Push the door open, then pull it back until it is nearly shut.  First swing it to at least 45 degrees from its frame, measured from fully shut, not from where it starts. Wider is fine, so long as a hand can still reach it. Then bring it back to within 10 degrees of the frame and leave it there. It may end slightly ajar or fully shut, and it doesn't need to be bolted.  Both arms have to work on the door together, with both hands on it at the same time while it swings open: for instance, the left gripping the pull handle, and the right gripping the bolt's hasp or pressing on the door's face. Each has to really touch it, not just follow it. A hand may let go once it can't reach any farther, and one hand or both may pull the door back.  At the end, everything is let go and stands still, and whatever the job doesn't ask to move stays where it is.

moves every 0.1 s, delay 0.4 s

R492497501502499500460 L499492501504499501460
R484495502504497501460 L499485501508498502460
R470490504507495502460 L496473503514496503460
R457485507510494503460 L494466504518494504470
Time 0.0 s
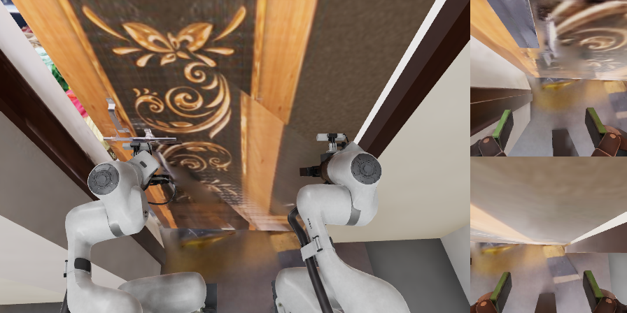C556 R568707374498587549600500505091e561665223 L424709367498588547600500505091e450663219

R463487505509495503460 L495473501515494503479
R461487506509495503460 L493472503515494503489
R459486508509495503460 L491471506516493504500
R461486508509495503461 L491472507515493503500
R457485510509495503471 L488471510516493503500
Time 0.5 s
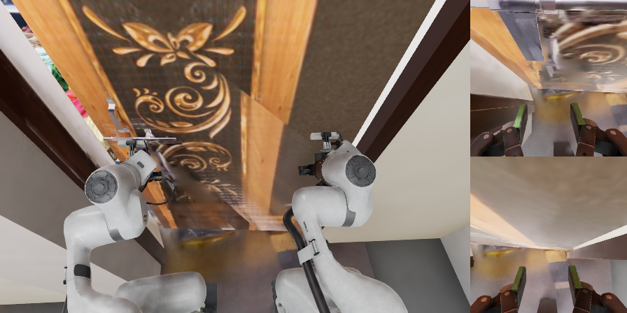C556 R561704376495584553600500509053e563666222 L423701369495582557600501507054e451667217

R455485512509495504481 L486470513517493504500
R459486512509495504490 L486473513516493503500
R457487514509495504500 L484473517517493504500
R456487517509494504500 L481472520518493504500
R461489516507495503500 L483476519515493503500
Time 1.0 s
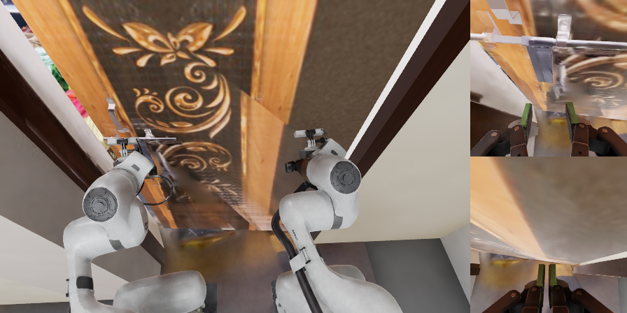C556 R548699379491578561599500516005e566667222 L419690372488569571599503514047e454671213

R461490518508494503500 L481478525515493503500
R461490521508494504500 L479478531516493503500
R468492518507495503500 L483484528513494502500
R472495518506495503500 L484489529511494502500
R476496517505496503500 L486490529511495502500
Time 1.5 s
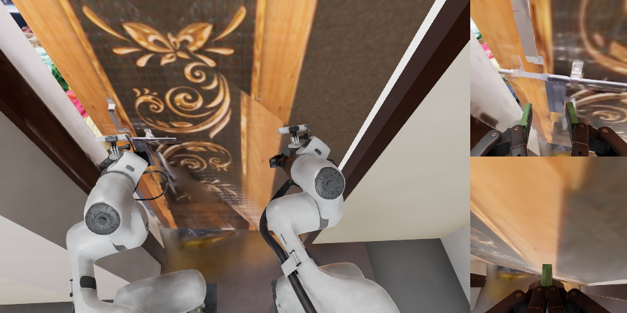C556 R534694384484570569597500522000e569664224 L413679378481551584598503521047e456670215

R478495516505496503500 L486490528511495502500
R481496514505496503500 L488493526509496501500
R484497512504496502500 L490496524507496501500
R487498511504497502500 L492496521506497500500
R490498509503497502500 L493494518506497500500
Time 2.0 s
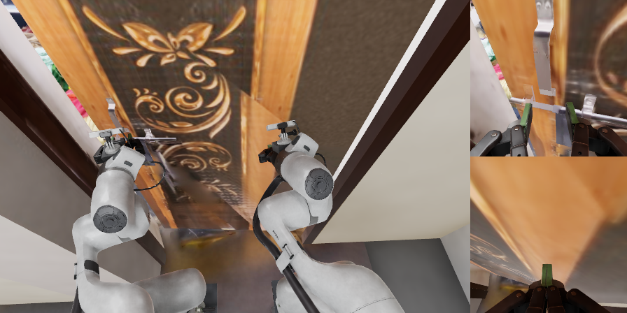C556 R525692389479564574596500528000e571659230 L407672387474534590596502527047e457661223

R492498507503497501500 L495493515505498499500
R493499506503497501500 L495493514504498499500
R494499506503497501500 L495492514504498499500
R494500506503497501500 L496492514504498499500
R495500506502497501500 L496493513504498499500
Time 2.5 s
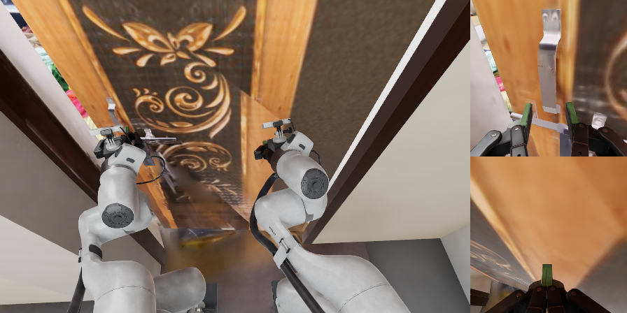C556 R521691393476560576595500530000e571656234 L404672393470526592595502530047e457653232

R496500505502497501500 L496494512504498499500
R496499504501497501500 L497494510503498499500
R497499503501497501500 L497494508
R497499503501497500500 L498494507
R497499503 L498493506
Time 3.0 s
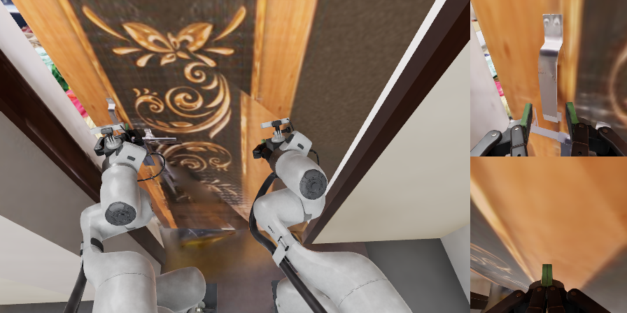C556 R520691394475558577595500531000e571655235 L404672396469522593595502531047e457650237

R497499503 L499493506
R497498503 L499494506
R497498503 L499494506
R497498502 L499494505
R497498502 L498494505
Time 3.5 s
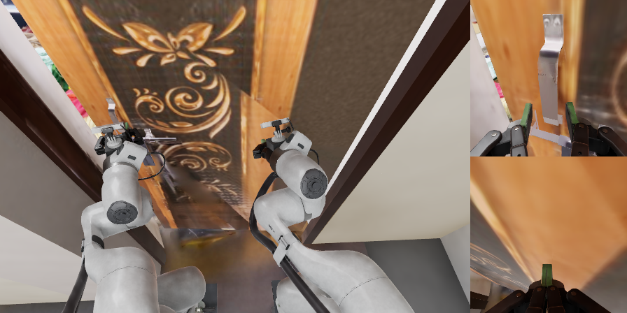C556 R520692394475558577595500531000e572654236 L403672397468521592595502532047e457649239

R497498502 L498494505
R497498502 L499494505
R498498502 L499494505
R498498502 L499494505
R498499502 L499494505
R498499502 L498494505
R498499502 L498495505
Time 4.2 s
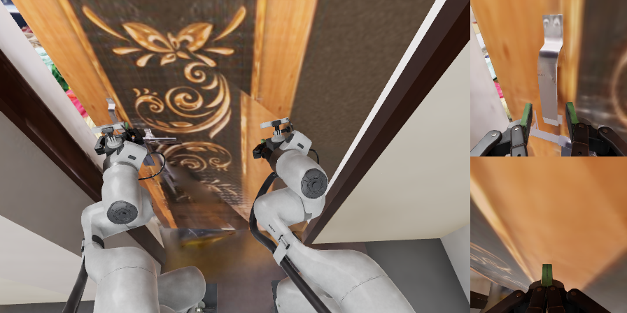C556 R520692395474558577595499532000e572654236 L403672397468521592595502532047e457649239

R499498501 L498496504
R499498501 L499498503
R499498501 L499498502
R499498501 L500498502
R499498501 L500498502
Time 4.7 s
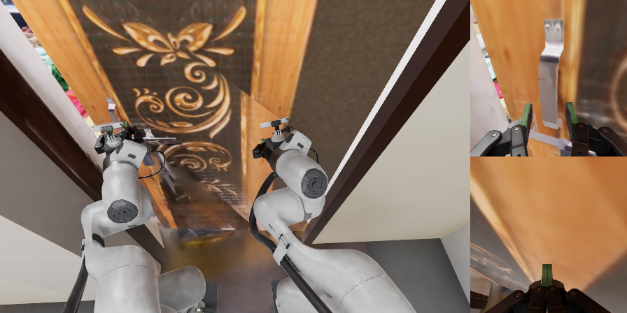C556 R520692395474558577595500533000e572654237 L403671397468521592595501532047e457649240

L499498502
L499498501
L499498501
L499498501
R501498503 L499497500500500499460
R502496504500501500500 L500495499500500499460
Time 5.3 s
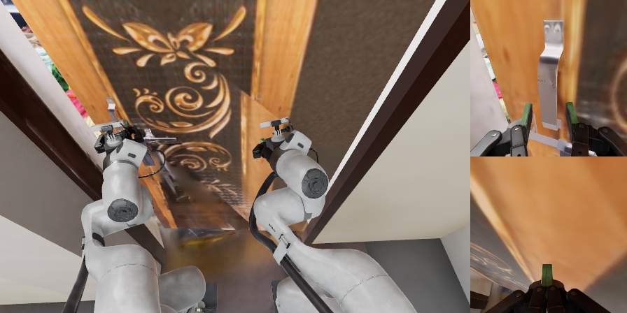C556 R520691395473558577594500533000e572654237 L403671398468521592595501532047e457648240

R502496506 L500496499500500499460
R502495506 L500497499500500499466
R503496506 L500498499500500499476
R503496506 L500499499500500499478
R503497506500502500500 L500499499500500499478
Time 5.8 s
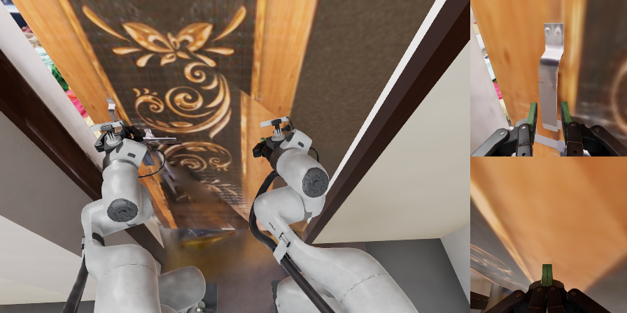C556 R520690396473557577594500533000e572653237 L403670398468520593595501532029e457648240

R503497505 L500499499500500499478
R504497505
R504497506
R505496507
R505495508
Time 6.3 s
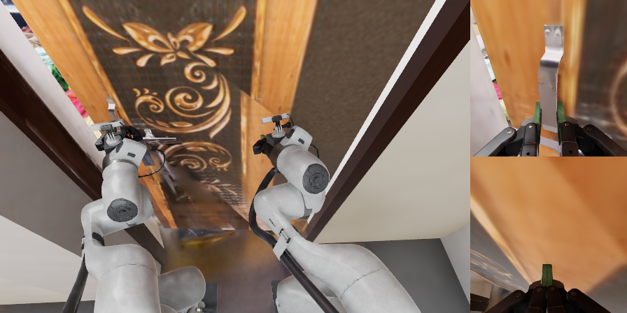C556 R520689397473557577594500533000e572652239 L403670398468520593595501532022e457648240

R505495508
R505495508
R505495508
R505495508
R505495508
R505495508
R505495508 L500499498
R505495508 L500499498
R505495508 L500499498
R505493510 L499499501
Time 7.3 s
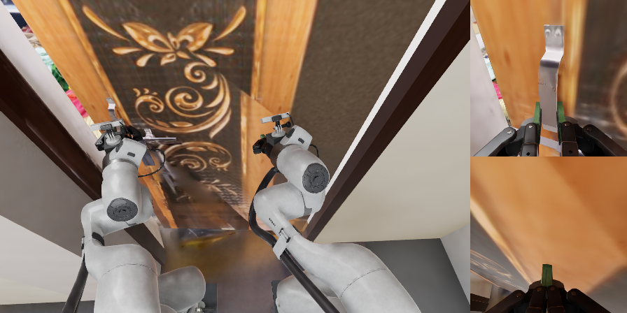C556 R520689397473557577594500533000e572652239 L403670398468521593595500532022e457648240

R505492512500503500500 L499499504
R505491516500503500500 L499499510
R505490519500504500500 L498499516500501500490
R505489524500504500500 L498499525
R505488528500504500500 L498499533501502501490
R505488532500504500500 L497498542501503501490
R505488534501505500500 L498498549502503501490
R506488537501505500500 L498498555503504502490
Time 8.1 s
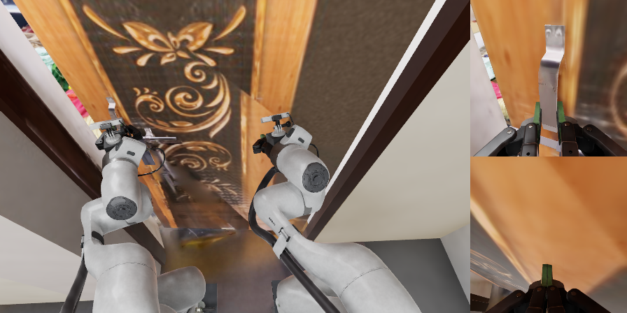C556 R520689398473557577594500533000e572652240 L403670399469521593595500532022e456647242

R506488538502505500500 L499498559503504502490
R506488535502505500500 L500498550503503502490
R507488535503505500500 L501498551503503502490
R507488535503505500500 L502498552503503502490
R507488533503505500500 L502498547503503502490
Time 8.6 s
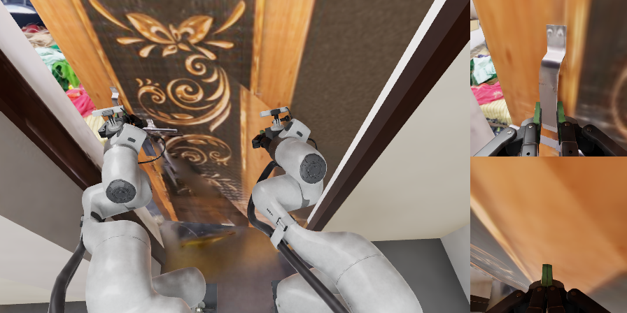C556 R519689403474559576595501532000e570648245 L403670411471522593596499530021e452642253

R508487534503505500500 L503498550503504502490
R508487535503505500500 L504498552503504502490
R508487533503505500500 L504498548504503502490
R509487534503505500500 L506498551504504502490
R509487535503505500500 L507498553504504502490
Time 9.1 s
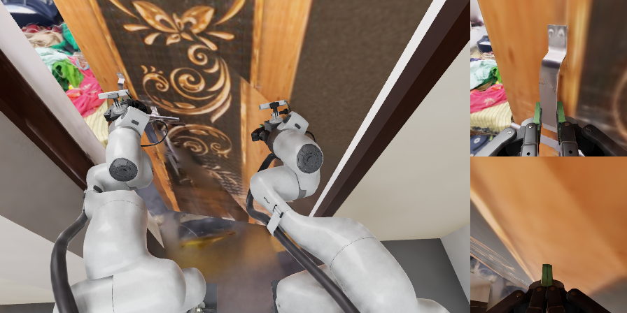C556 R519689409475559576595501530000e567645251 L404670427475522594596499526021e446638269

R509487533503505500500 L507498549504504502490
R510487534504505500500 L508498551504504502490
R510487535504505500500 L509498553504504502490
R510487533504505500500 L509498548504504502490
R511487534503505500500 L511498551504504502490
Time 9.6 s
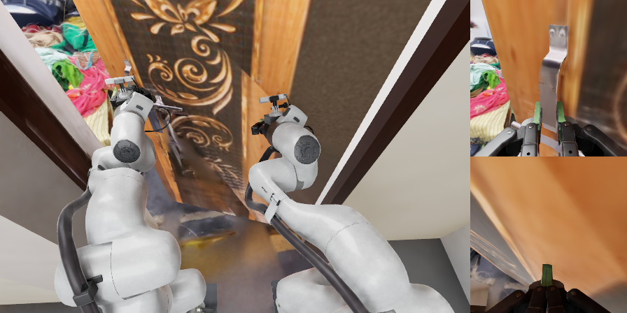C556 R520689416476560577596501529000e565642257 L406670443478522595597499523021e443637284

R512487535503505500500 L512499553504504502490
R511487533503505500500 L511499548504503502490
R512487534504505500500 L513499550503504502490
R513487534504505500500 L514499552503504503490
R513487532504505499500 L513499547503504503490
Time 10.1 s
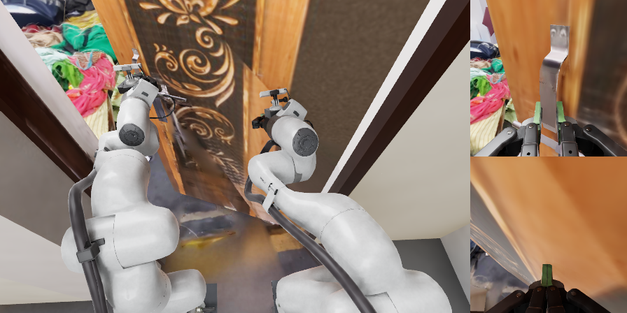C556 R521689422478560577596501527000e563640263 L409670458482520596598499519021e440639297

R513487533503505499500 L515499549503504503490
R514487534503505499500 L517499551503504503490
R513487531504504499500 L515499545502503503490
R514487532504505499500 L517499548502504503490
R515487533504505499500 L519499550502504503490
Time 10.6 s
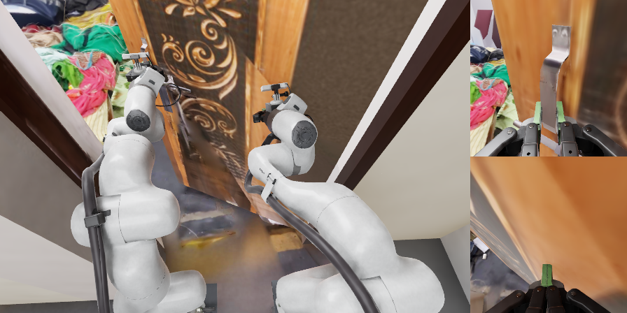C556 R523689428479560578597501525000e561639269 L414670473485519597599498515021e438644310

R515487529503504499500 L516499542503503503490
R515487530503505499500 L518499544503504503490
R516487531503505499500 L520499547503504503490
R516488527503505499500 L516499538503503503490
R517488529503505499500 L519499541503503503490
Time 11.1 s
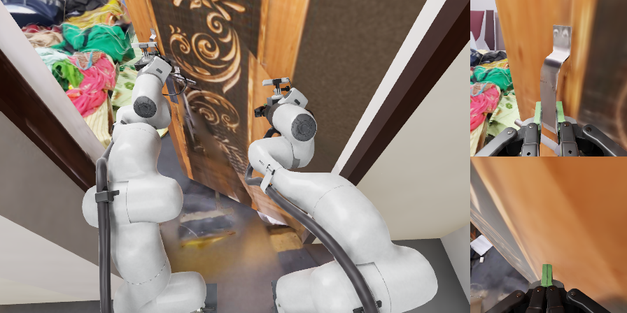C556 R524689434481560578597501523000e560638274 L419670487489519598599498512020e438649321

R517488530503505499500 L521499544503504503490
R518488531503505500500 L523499547503504503490
R519488532503505500500 L525499550503504503490
R520488532503506500500 L527499550504504503490
R521489530503506499500 L526499548504504503490
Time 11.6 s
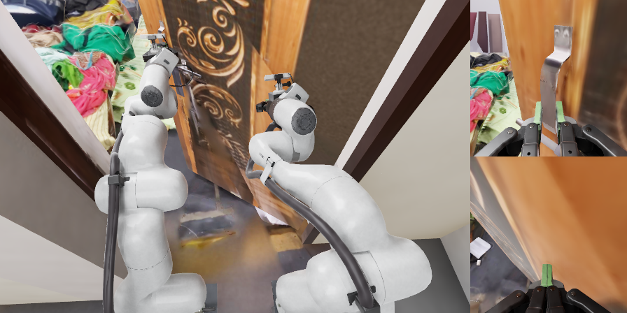C556 R526688439483560578598501521000e559637279 L425670499492518598600498509020e439657332

R519489526503505499500 L521499538504504502490
R518489524503505499500 L519500533504503502490
R517489522503505500500 L516500528504503502490
R517489520503504500500 L514500525504502502490
R516489518503504500500 L511500520504502502490
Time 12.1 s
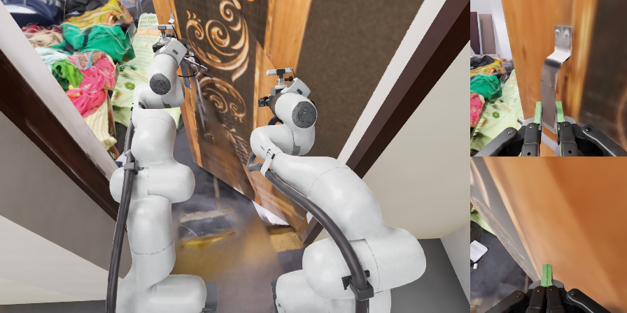C556 R529688445484560579598501519000e558637284 L433670513495518598600498505020e441668342

R515489517503504500500 L510500518504502502490
R515489516503504500500 L509500516503502502490
R515489516503504499500 L508500515503501502490
R515489516502504499500 L508500514503501502490
R515489515502503499500 L508500513503501502490
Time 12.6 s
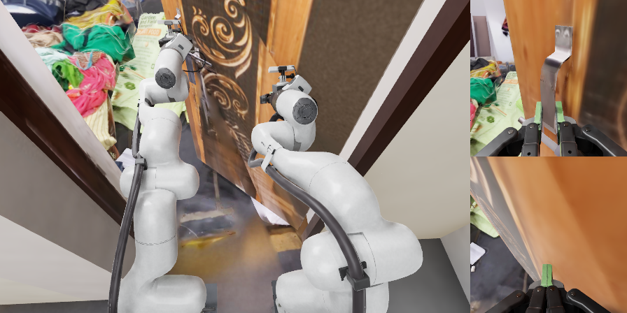C556 R531688448485559579598501517000e557637287 L438670520498517598600498503019e443678349

R515489515502503499500 L507500513504501502490
R515490514502503498500 L506500510504501501490
R515490513502503498500 L504500508504501501490
R515490512502503498500 L503500506504501501490
R514490512502503498500 L502500505503500501490
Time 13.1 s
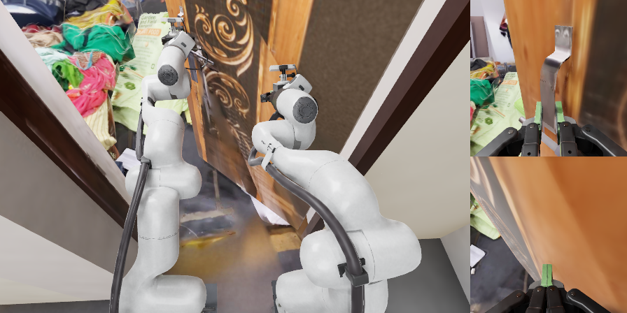C556 R531688450486559580599502516000e557637288 L440670523498518598600499502019e443684353

R514490512502503498500 L501500504503500501490
R514490511502503499500 L501500503503500501490
R514490511502503499500 L501500503503500501490
R514490511502503499500 L500500503503500501490
R514490511502503499500 L500500503503500501490
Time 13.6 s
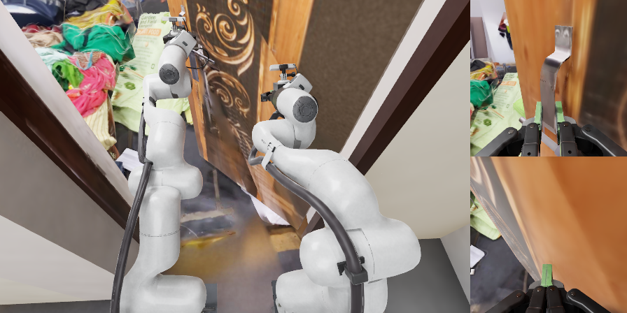C556 R531688450486559580599501516000e557637289 L441670525499517599600499501019e443688355

R509490507502502499500 L499500501503500501490
R503490503502501499500 L497500498503500501490
R498490498501500499500 L494500493503500501490
R493490492501499498500 L491500488503499501490
R489492485500498498500 L486500481503499501490
R486493478500497498500 L482501474502498501490
R486494471499497498500 L477501466501498502490
R487497465499496498500 L474501460501497502490
R488499460498496498500 L471501454500497502490
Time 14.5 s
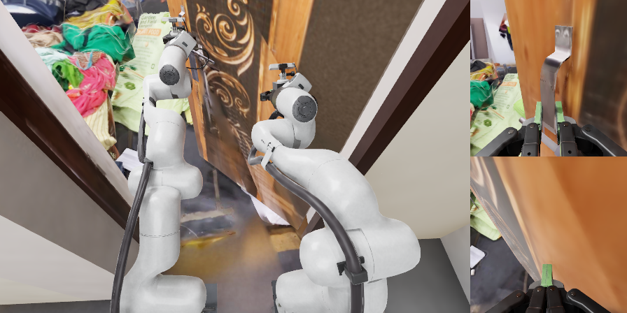C556 R530687450486558580599501517000e557637288 L441670524499516599600499502019e443686354

R489500457497496498500 L469501449500497502490
R491500456497497499500 L468501445500496502490
R492500455497497499500 L468500443500496503490
R493501455497497499500 L468500440500496503490
R494502455496497499500 L468500439500496503490
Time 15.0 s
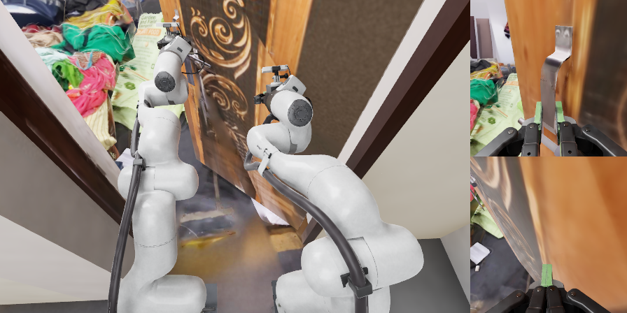C556 R524685445482558580598500522000e558637284 L435670516496515599600498504020e442673346

R497502463497498499500 L475500451500497503490
R497502464497498499500 L476500450500497503490
R497502463497498499500 L477500449501497503490
R498503467497498499500 L481500458501498503490
R498502465497498499500 L480500454501497503490
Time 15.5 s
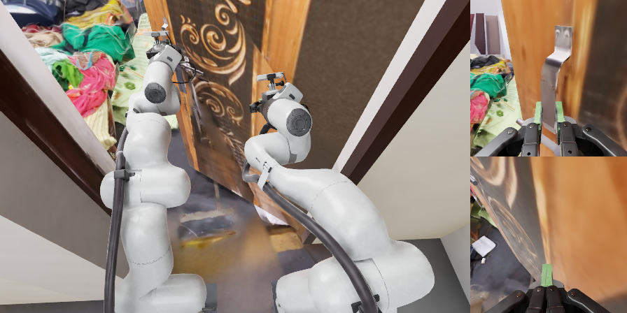C556 R519685435479559578597500526000e559638275 L426670501492517598600497509020e440659334

R498502463497498499500 L480500451501497504490
R499503466497498499500 L482500456501498504490
R499503465497498499500 L482500451501497503490
R500503463497498499500 L481500448501497503490
R501503466497498499500 L483500452502497503490
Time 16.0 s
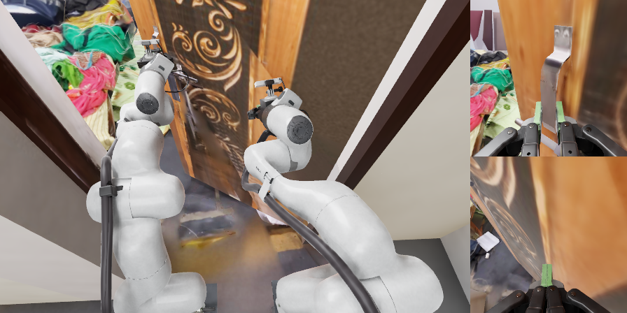C556 R517684427477559577596500528000e561639268 L420670488489519598599497512020e438650322

R501503464497498498500 L483500448502497503490
R502503463497498498500 L483499445501497503490
R502503466497499499500 L485499450501498503490
R503503465498499499500 L486499447501498503490
R503504464498499499500 L486499445501497503490
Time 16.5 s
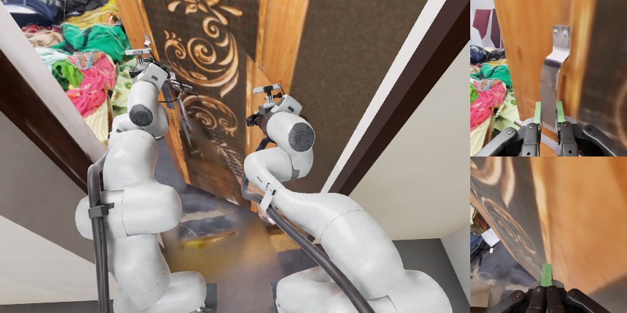C556 R515684420475560576595500531000e564641261 L415670475485519597599498516020e439644311

R503505466498499499500 L488499450502497503490
R503505465497499499500 L488499447502497503490
R504504464497498498500 L489499445502497502490
R504504467497499498500 L490499450502498502490
R505504467498499499500 L491499447501497502490
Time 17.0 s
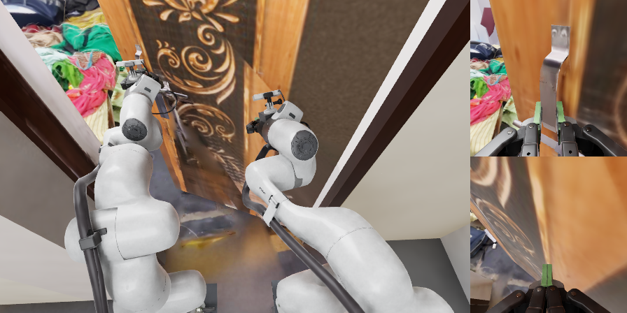C556 R515684412474561575594500533000e566643254 L410670460482520596598498519021e440640299

R506505466498499499500 L491499445501497503490
R506506468 L493499450501497503490
R506506467497499498500 L493499448501497503490
R507505467497499498500 L494499445501497503490
R507505470 L495499451501498503490
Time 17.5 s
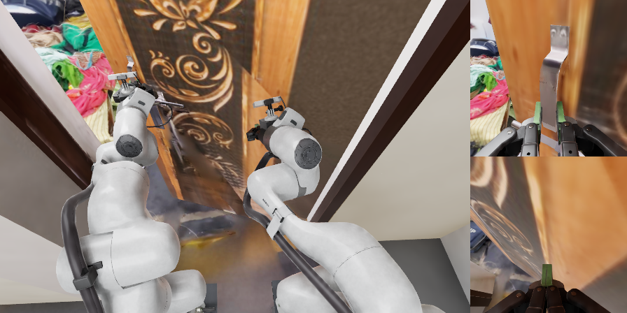C556 R515684404473562573594500535000e569647247 L406670444478521595597498523021e442638286

R507505469 L496499448501497503490
R508506468 L497499445500497503490
R508506470 L497499451500497503490
R508506470498500499500 L498499448500497503490
R509506469 L499499445500497503490
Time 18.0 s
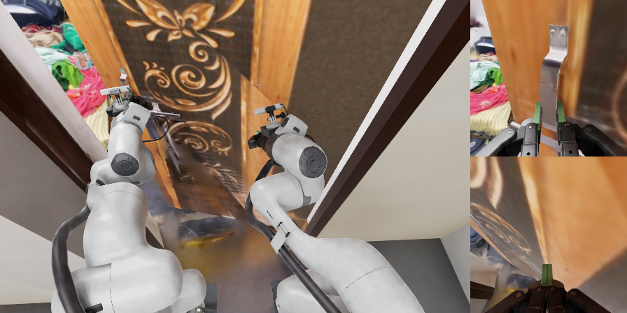C556 R515684397472563572593500536000e572651240 L404670429475521595597498526021e445638271

R508507473 L499499455500498503490
R508507473498500498500 L500499454500498503490
R508507475497500498500 L501499457500498503490
R507507478497500498500 L501499464500498504490
R508507479 L501499467500498504490
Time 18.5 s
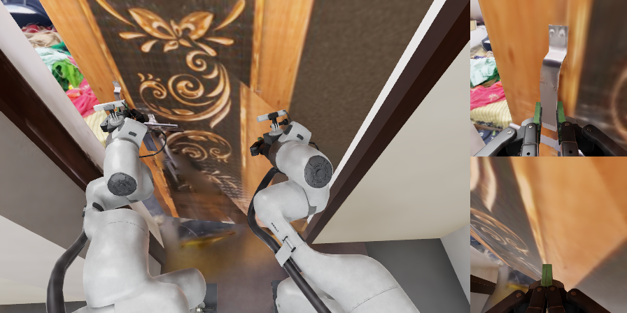C556 R517683390471563572593500537000e574656234 L403670414472521594596497529021e450641256

R508507481 L501499471500498504490
R507508482 L501499475500498504490
R507507484 L500499481500499504490
R506507485 L500499483500499504490
R506507486 L500499485500499505490
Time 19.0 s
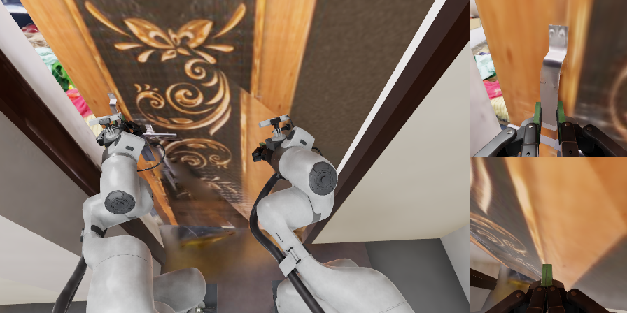C556 R518683385471564571593500538000e576661230 L403670401470522593595496531022e454646243

R506508487498501498500 L500499486500499505490
R506508487497501498500 L500499487500499505490
R506508487497501498500 L500499487500499505490
R506507487497501498500 L500499487500499505490
R506506489 L500499489500499505490
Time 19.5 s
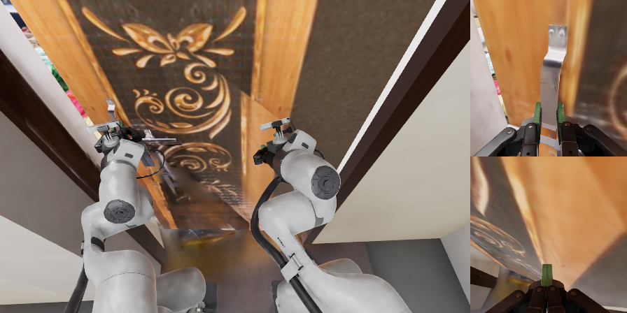C556 R519683382471564571592500538000e577663227 L403670396469522593595496532022e456650236

R505506490 L500499492500499505490
R505506491 L499499494500499505490
R505506491 L499499496500499505490
R505506491 L499499497500499505490
R505506491 L499499498500499505490
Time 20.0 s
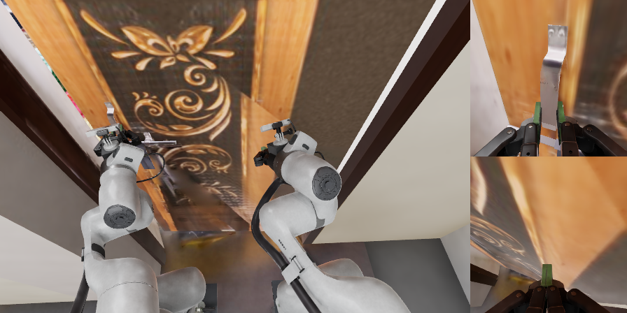C556 R519684381471565570592500538000e577664226 L404670393469522592594496533022e458653233

R505506492 L499499498500499505490
R505506492 L499499498500499505490
R504505493 L499499498500499505490
R504505494 L499499498500499505490
R504505495 L499499498500500504490
R504505495 L499499499500500504490
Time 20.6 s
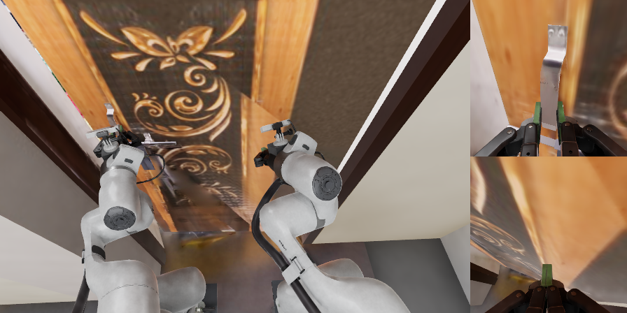C556 R519684380471566569592500538000e577664226 L404670392469522592594496533022e458653232

R504505495
R504505495
R504505495
R504504496
R503502497
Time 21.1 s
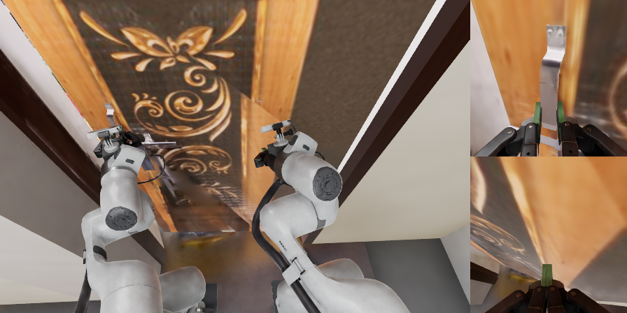C556 R519684380471566569592500538000e577665226 L404670392467522592594498534021e460654232

R502501498
hold
hold
R502500502
R502500502
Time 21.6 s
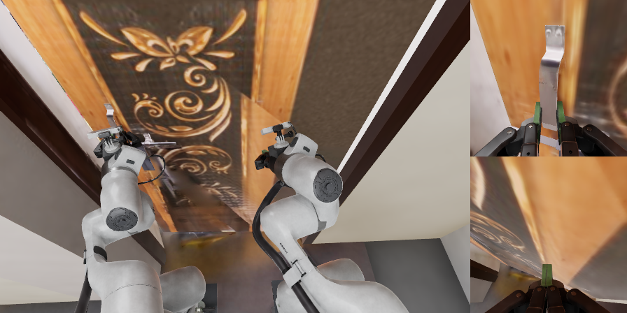C556 R520685378471567568592500538000e578666225 L404670391467521592594499534021e460654233

R502500502
R502500502
R502500502
R502500502500501500540 L499499501500500500540
R502500502500501500540 L499499501500500499540
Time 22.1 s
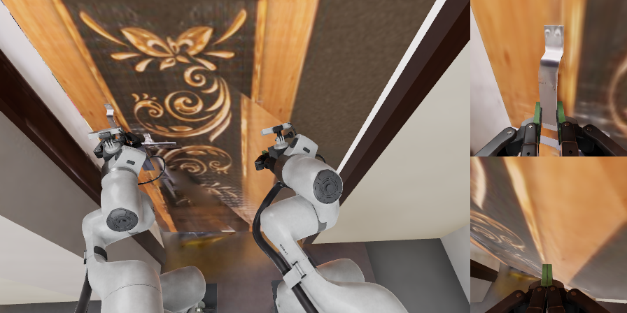C556 R520685378471567569592500539000e578666225 L404669391467521592594500533021e460654233

R501500502500501500540 L499499501500500499540
R501500502500501500540 L500504501499500498534
R501500501500501500540 L502507502499500497525
R501500501500501500533 L502508502499500497515
R500500501500501500524 L503509502498501497506
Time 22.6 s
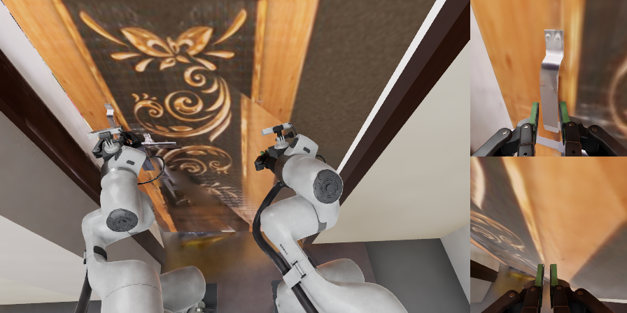C556 R520685378472567569592500538017e577666224 L403668391467519592594502534034e460654233

R500500501500501500514 L503509502498501496500
R500500501500501500505 L504510503498501496500
L504510503498501496500
L504510503498501496500
L505510503498501496500
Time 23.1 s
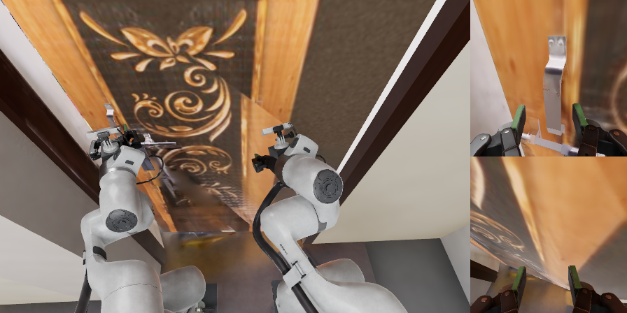C556 R520685378472567569592500538061e577666224 L402667391466518592594502534063e460654233

L505510503498501496500
L505509503498501496500
L505509503498501496500
L505508502498501496500
L505508502498501496500
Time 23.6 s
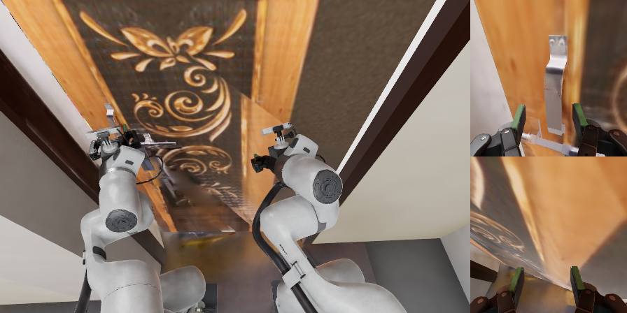C556 R520685378472567569593500538063e577666224 L402667391466518592594502534063e460654233

L505508502498501496500
L505508502498501496500
L506508499497501496500
L508506495496501495500
L511502485493500494500
L514497476491500493500
L513495478493500495500
L513493475494500495500
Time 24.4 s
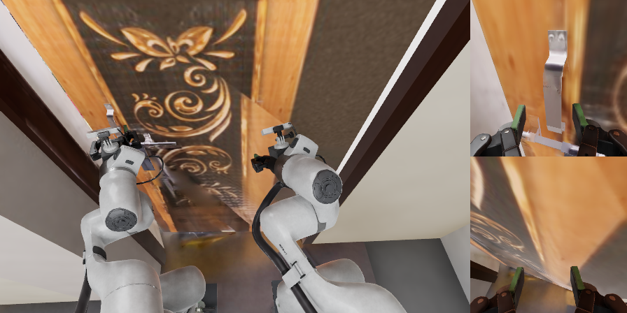C556 R520685378472567569593500537063e577666224 L402669391466520592594502534063e460654232

L512497477493500495500
L510499478493499495500
L509498481494499495500
L507499485495499496500
L505500487496499496500
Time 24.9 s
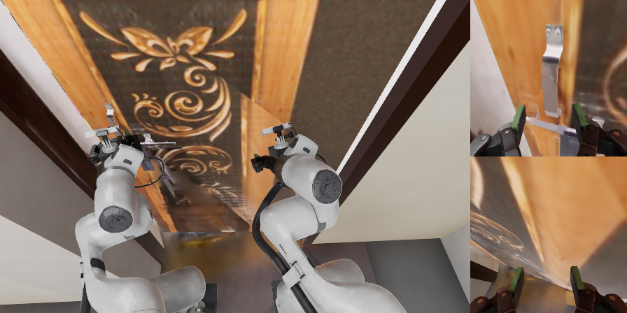C556 R520685378472567569593500537063e577666224 L405668385468531590594502533063e463661224

L504501489496499496500
L504501489496498496500
L504500488496498496500
L504499488496498497500
L503500490497498497500
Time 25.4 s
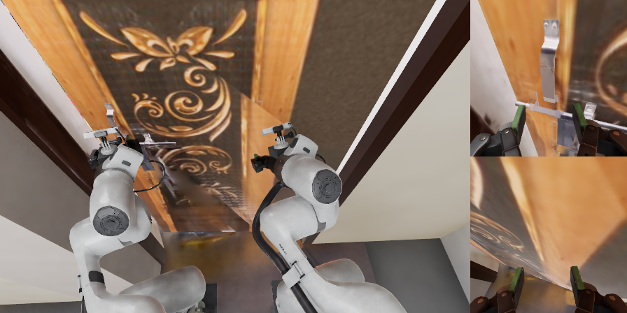C556 R520685378472567569593500537063e577666224 L408667380470538587595502532063e465668219

L502500493498498498500
L501501495499498498500
L500502496
L500502497
L500502497
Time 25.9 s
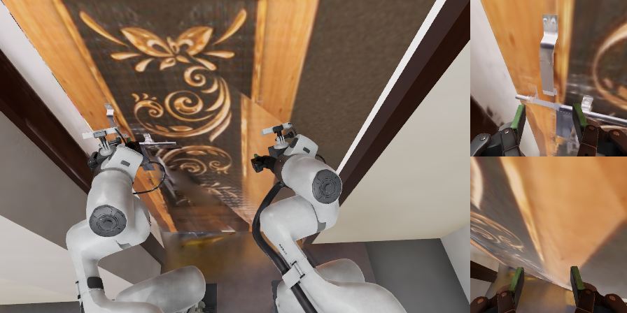C556 R520685378472567569593500537063e577666224 L409667377471542586595501532063e466670217

L500502497
L500502497
L500502497
L500502497
L500501498
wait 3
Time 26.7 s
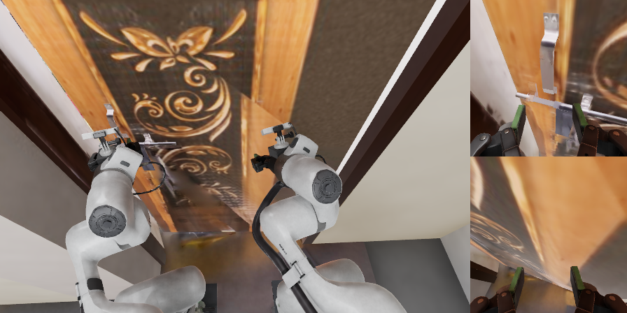C556 R520685378472567569593500537063e577666224 L409667376471543585595500533063e466671217

hold
hold
hold
hold
hold
hold
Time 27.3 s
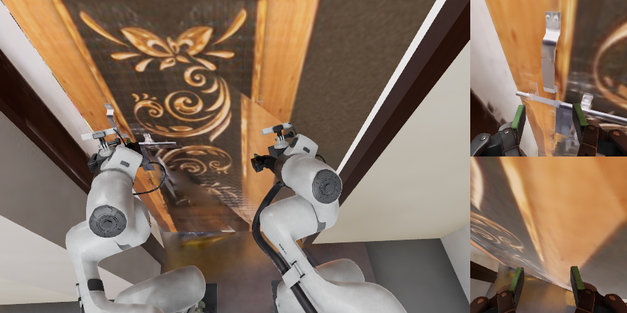C556 R520685378472567569593500537063e577666225 L409667376470543585594500533063e467671217

hold
hold
hold
hold
hold
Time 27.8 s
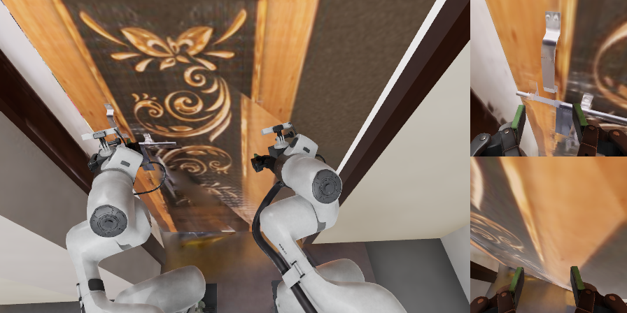C556 R520685378472567569593500537063e577666225 L409667376470544585594500534063e467671217

done
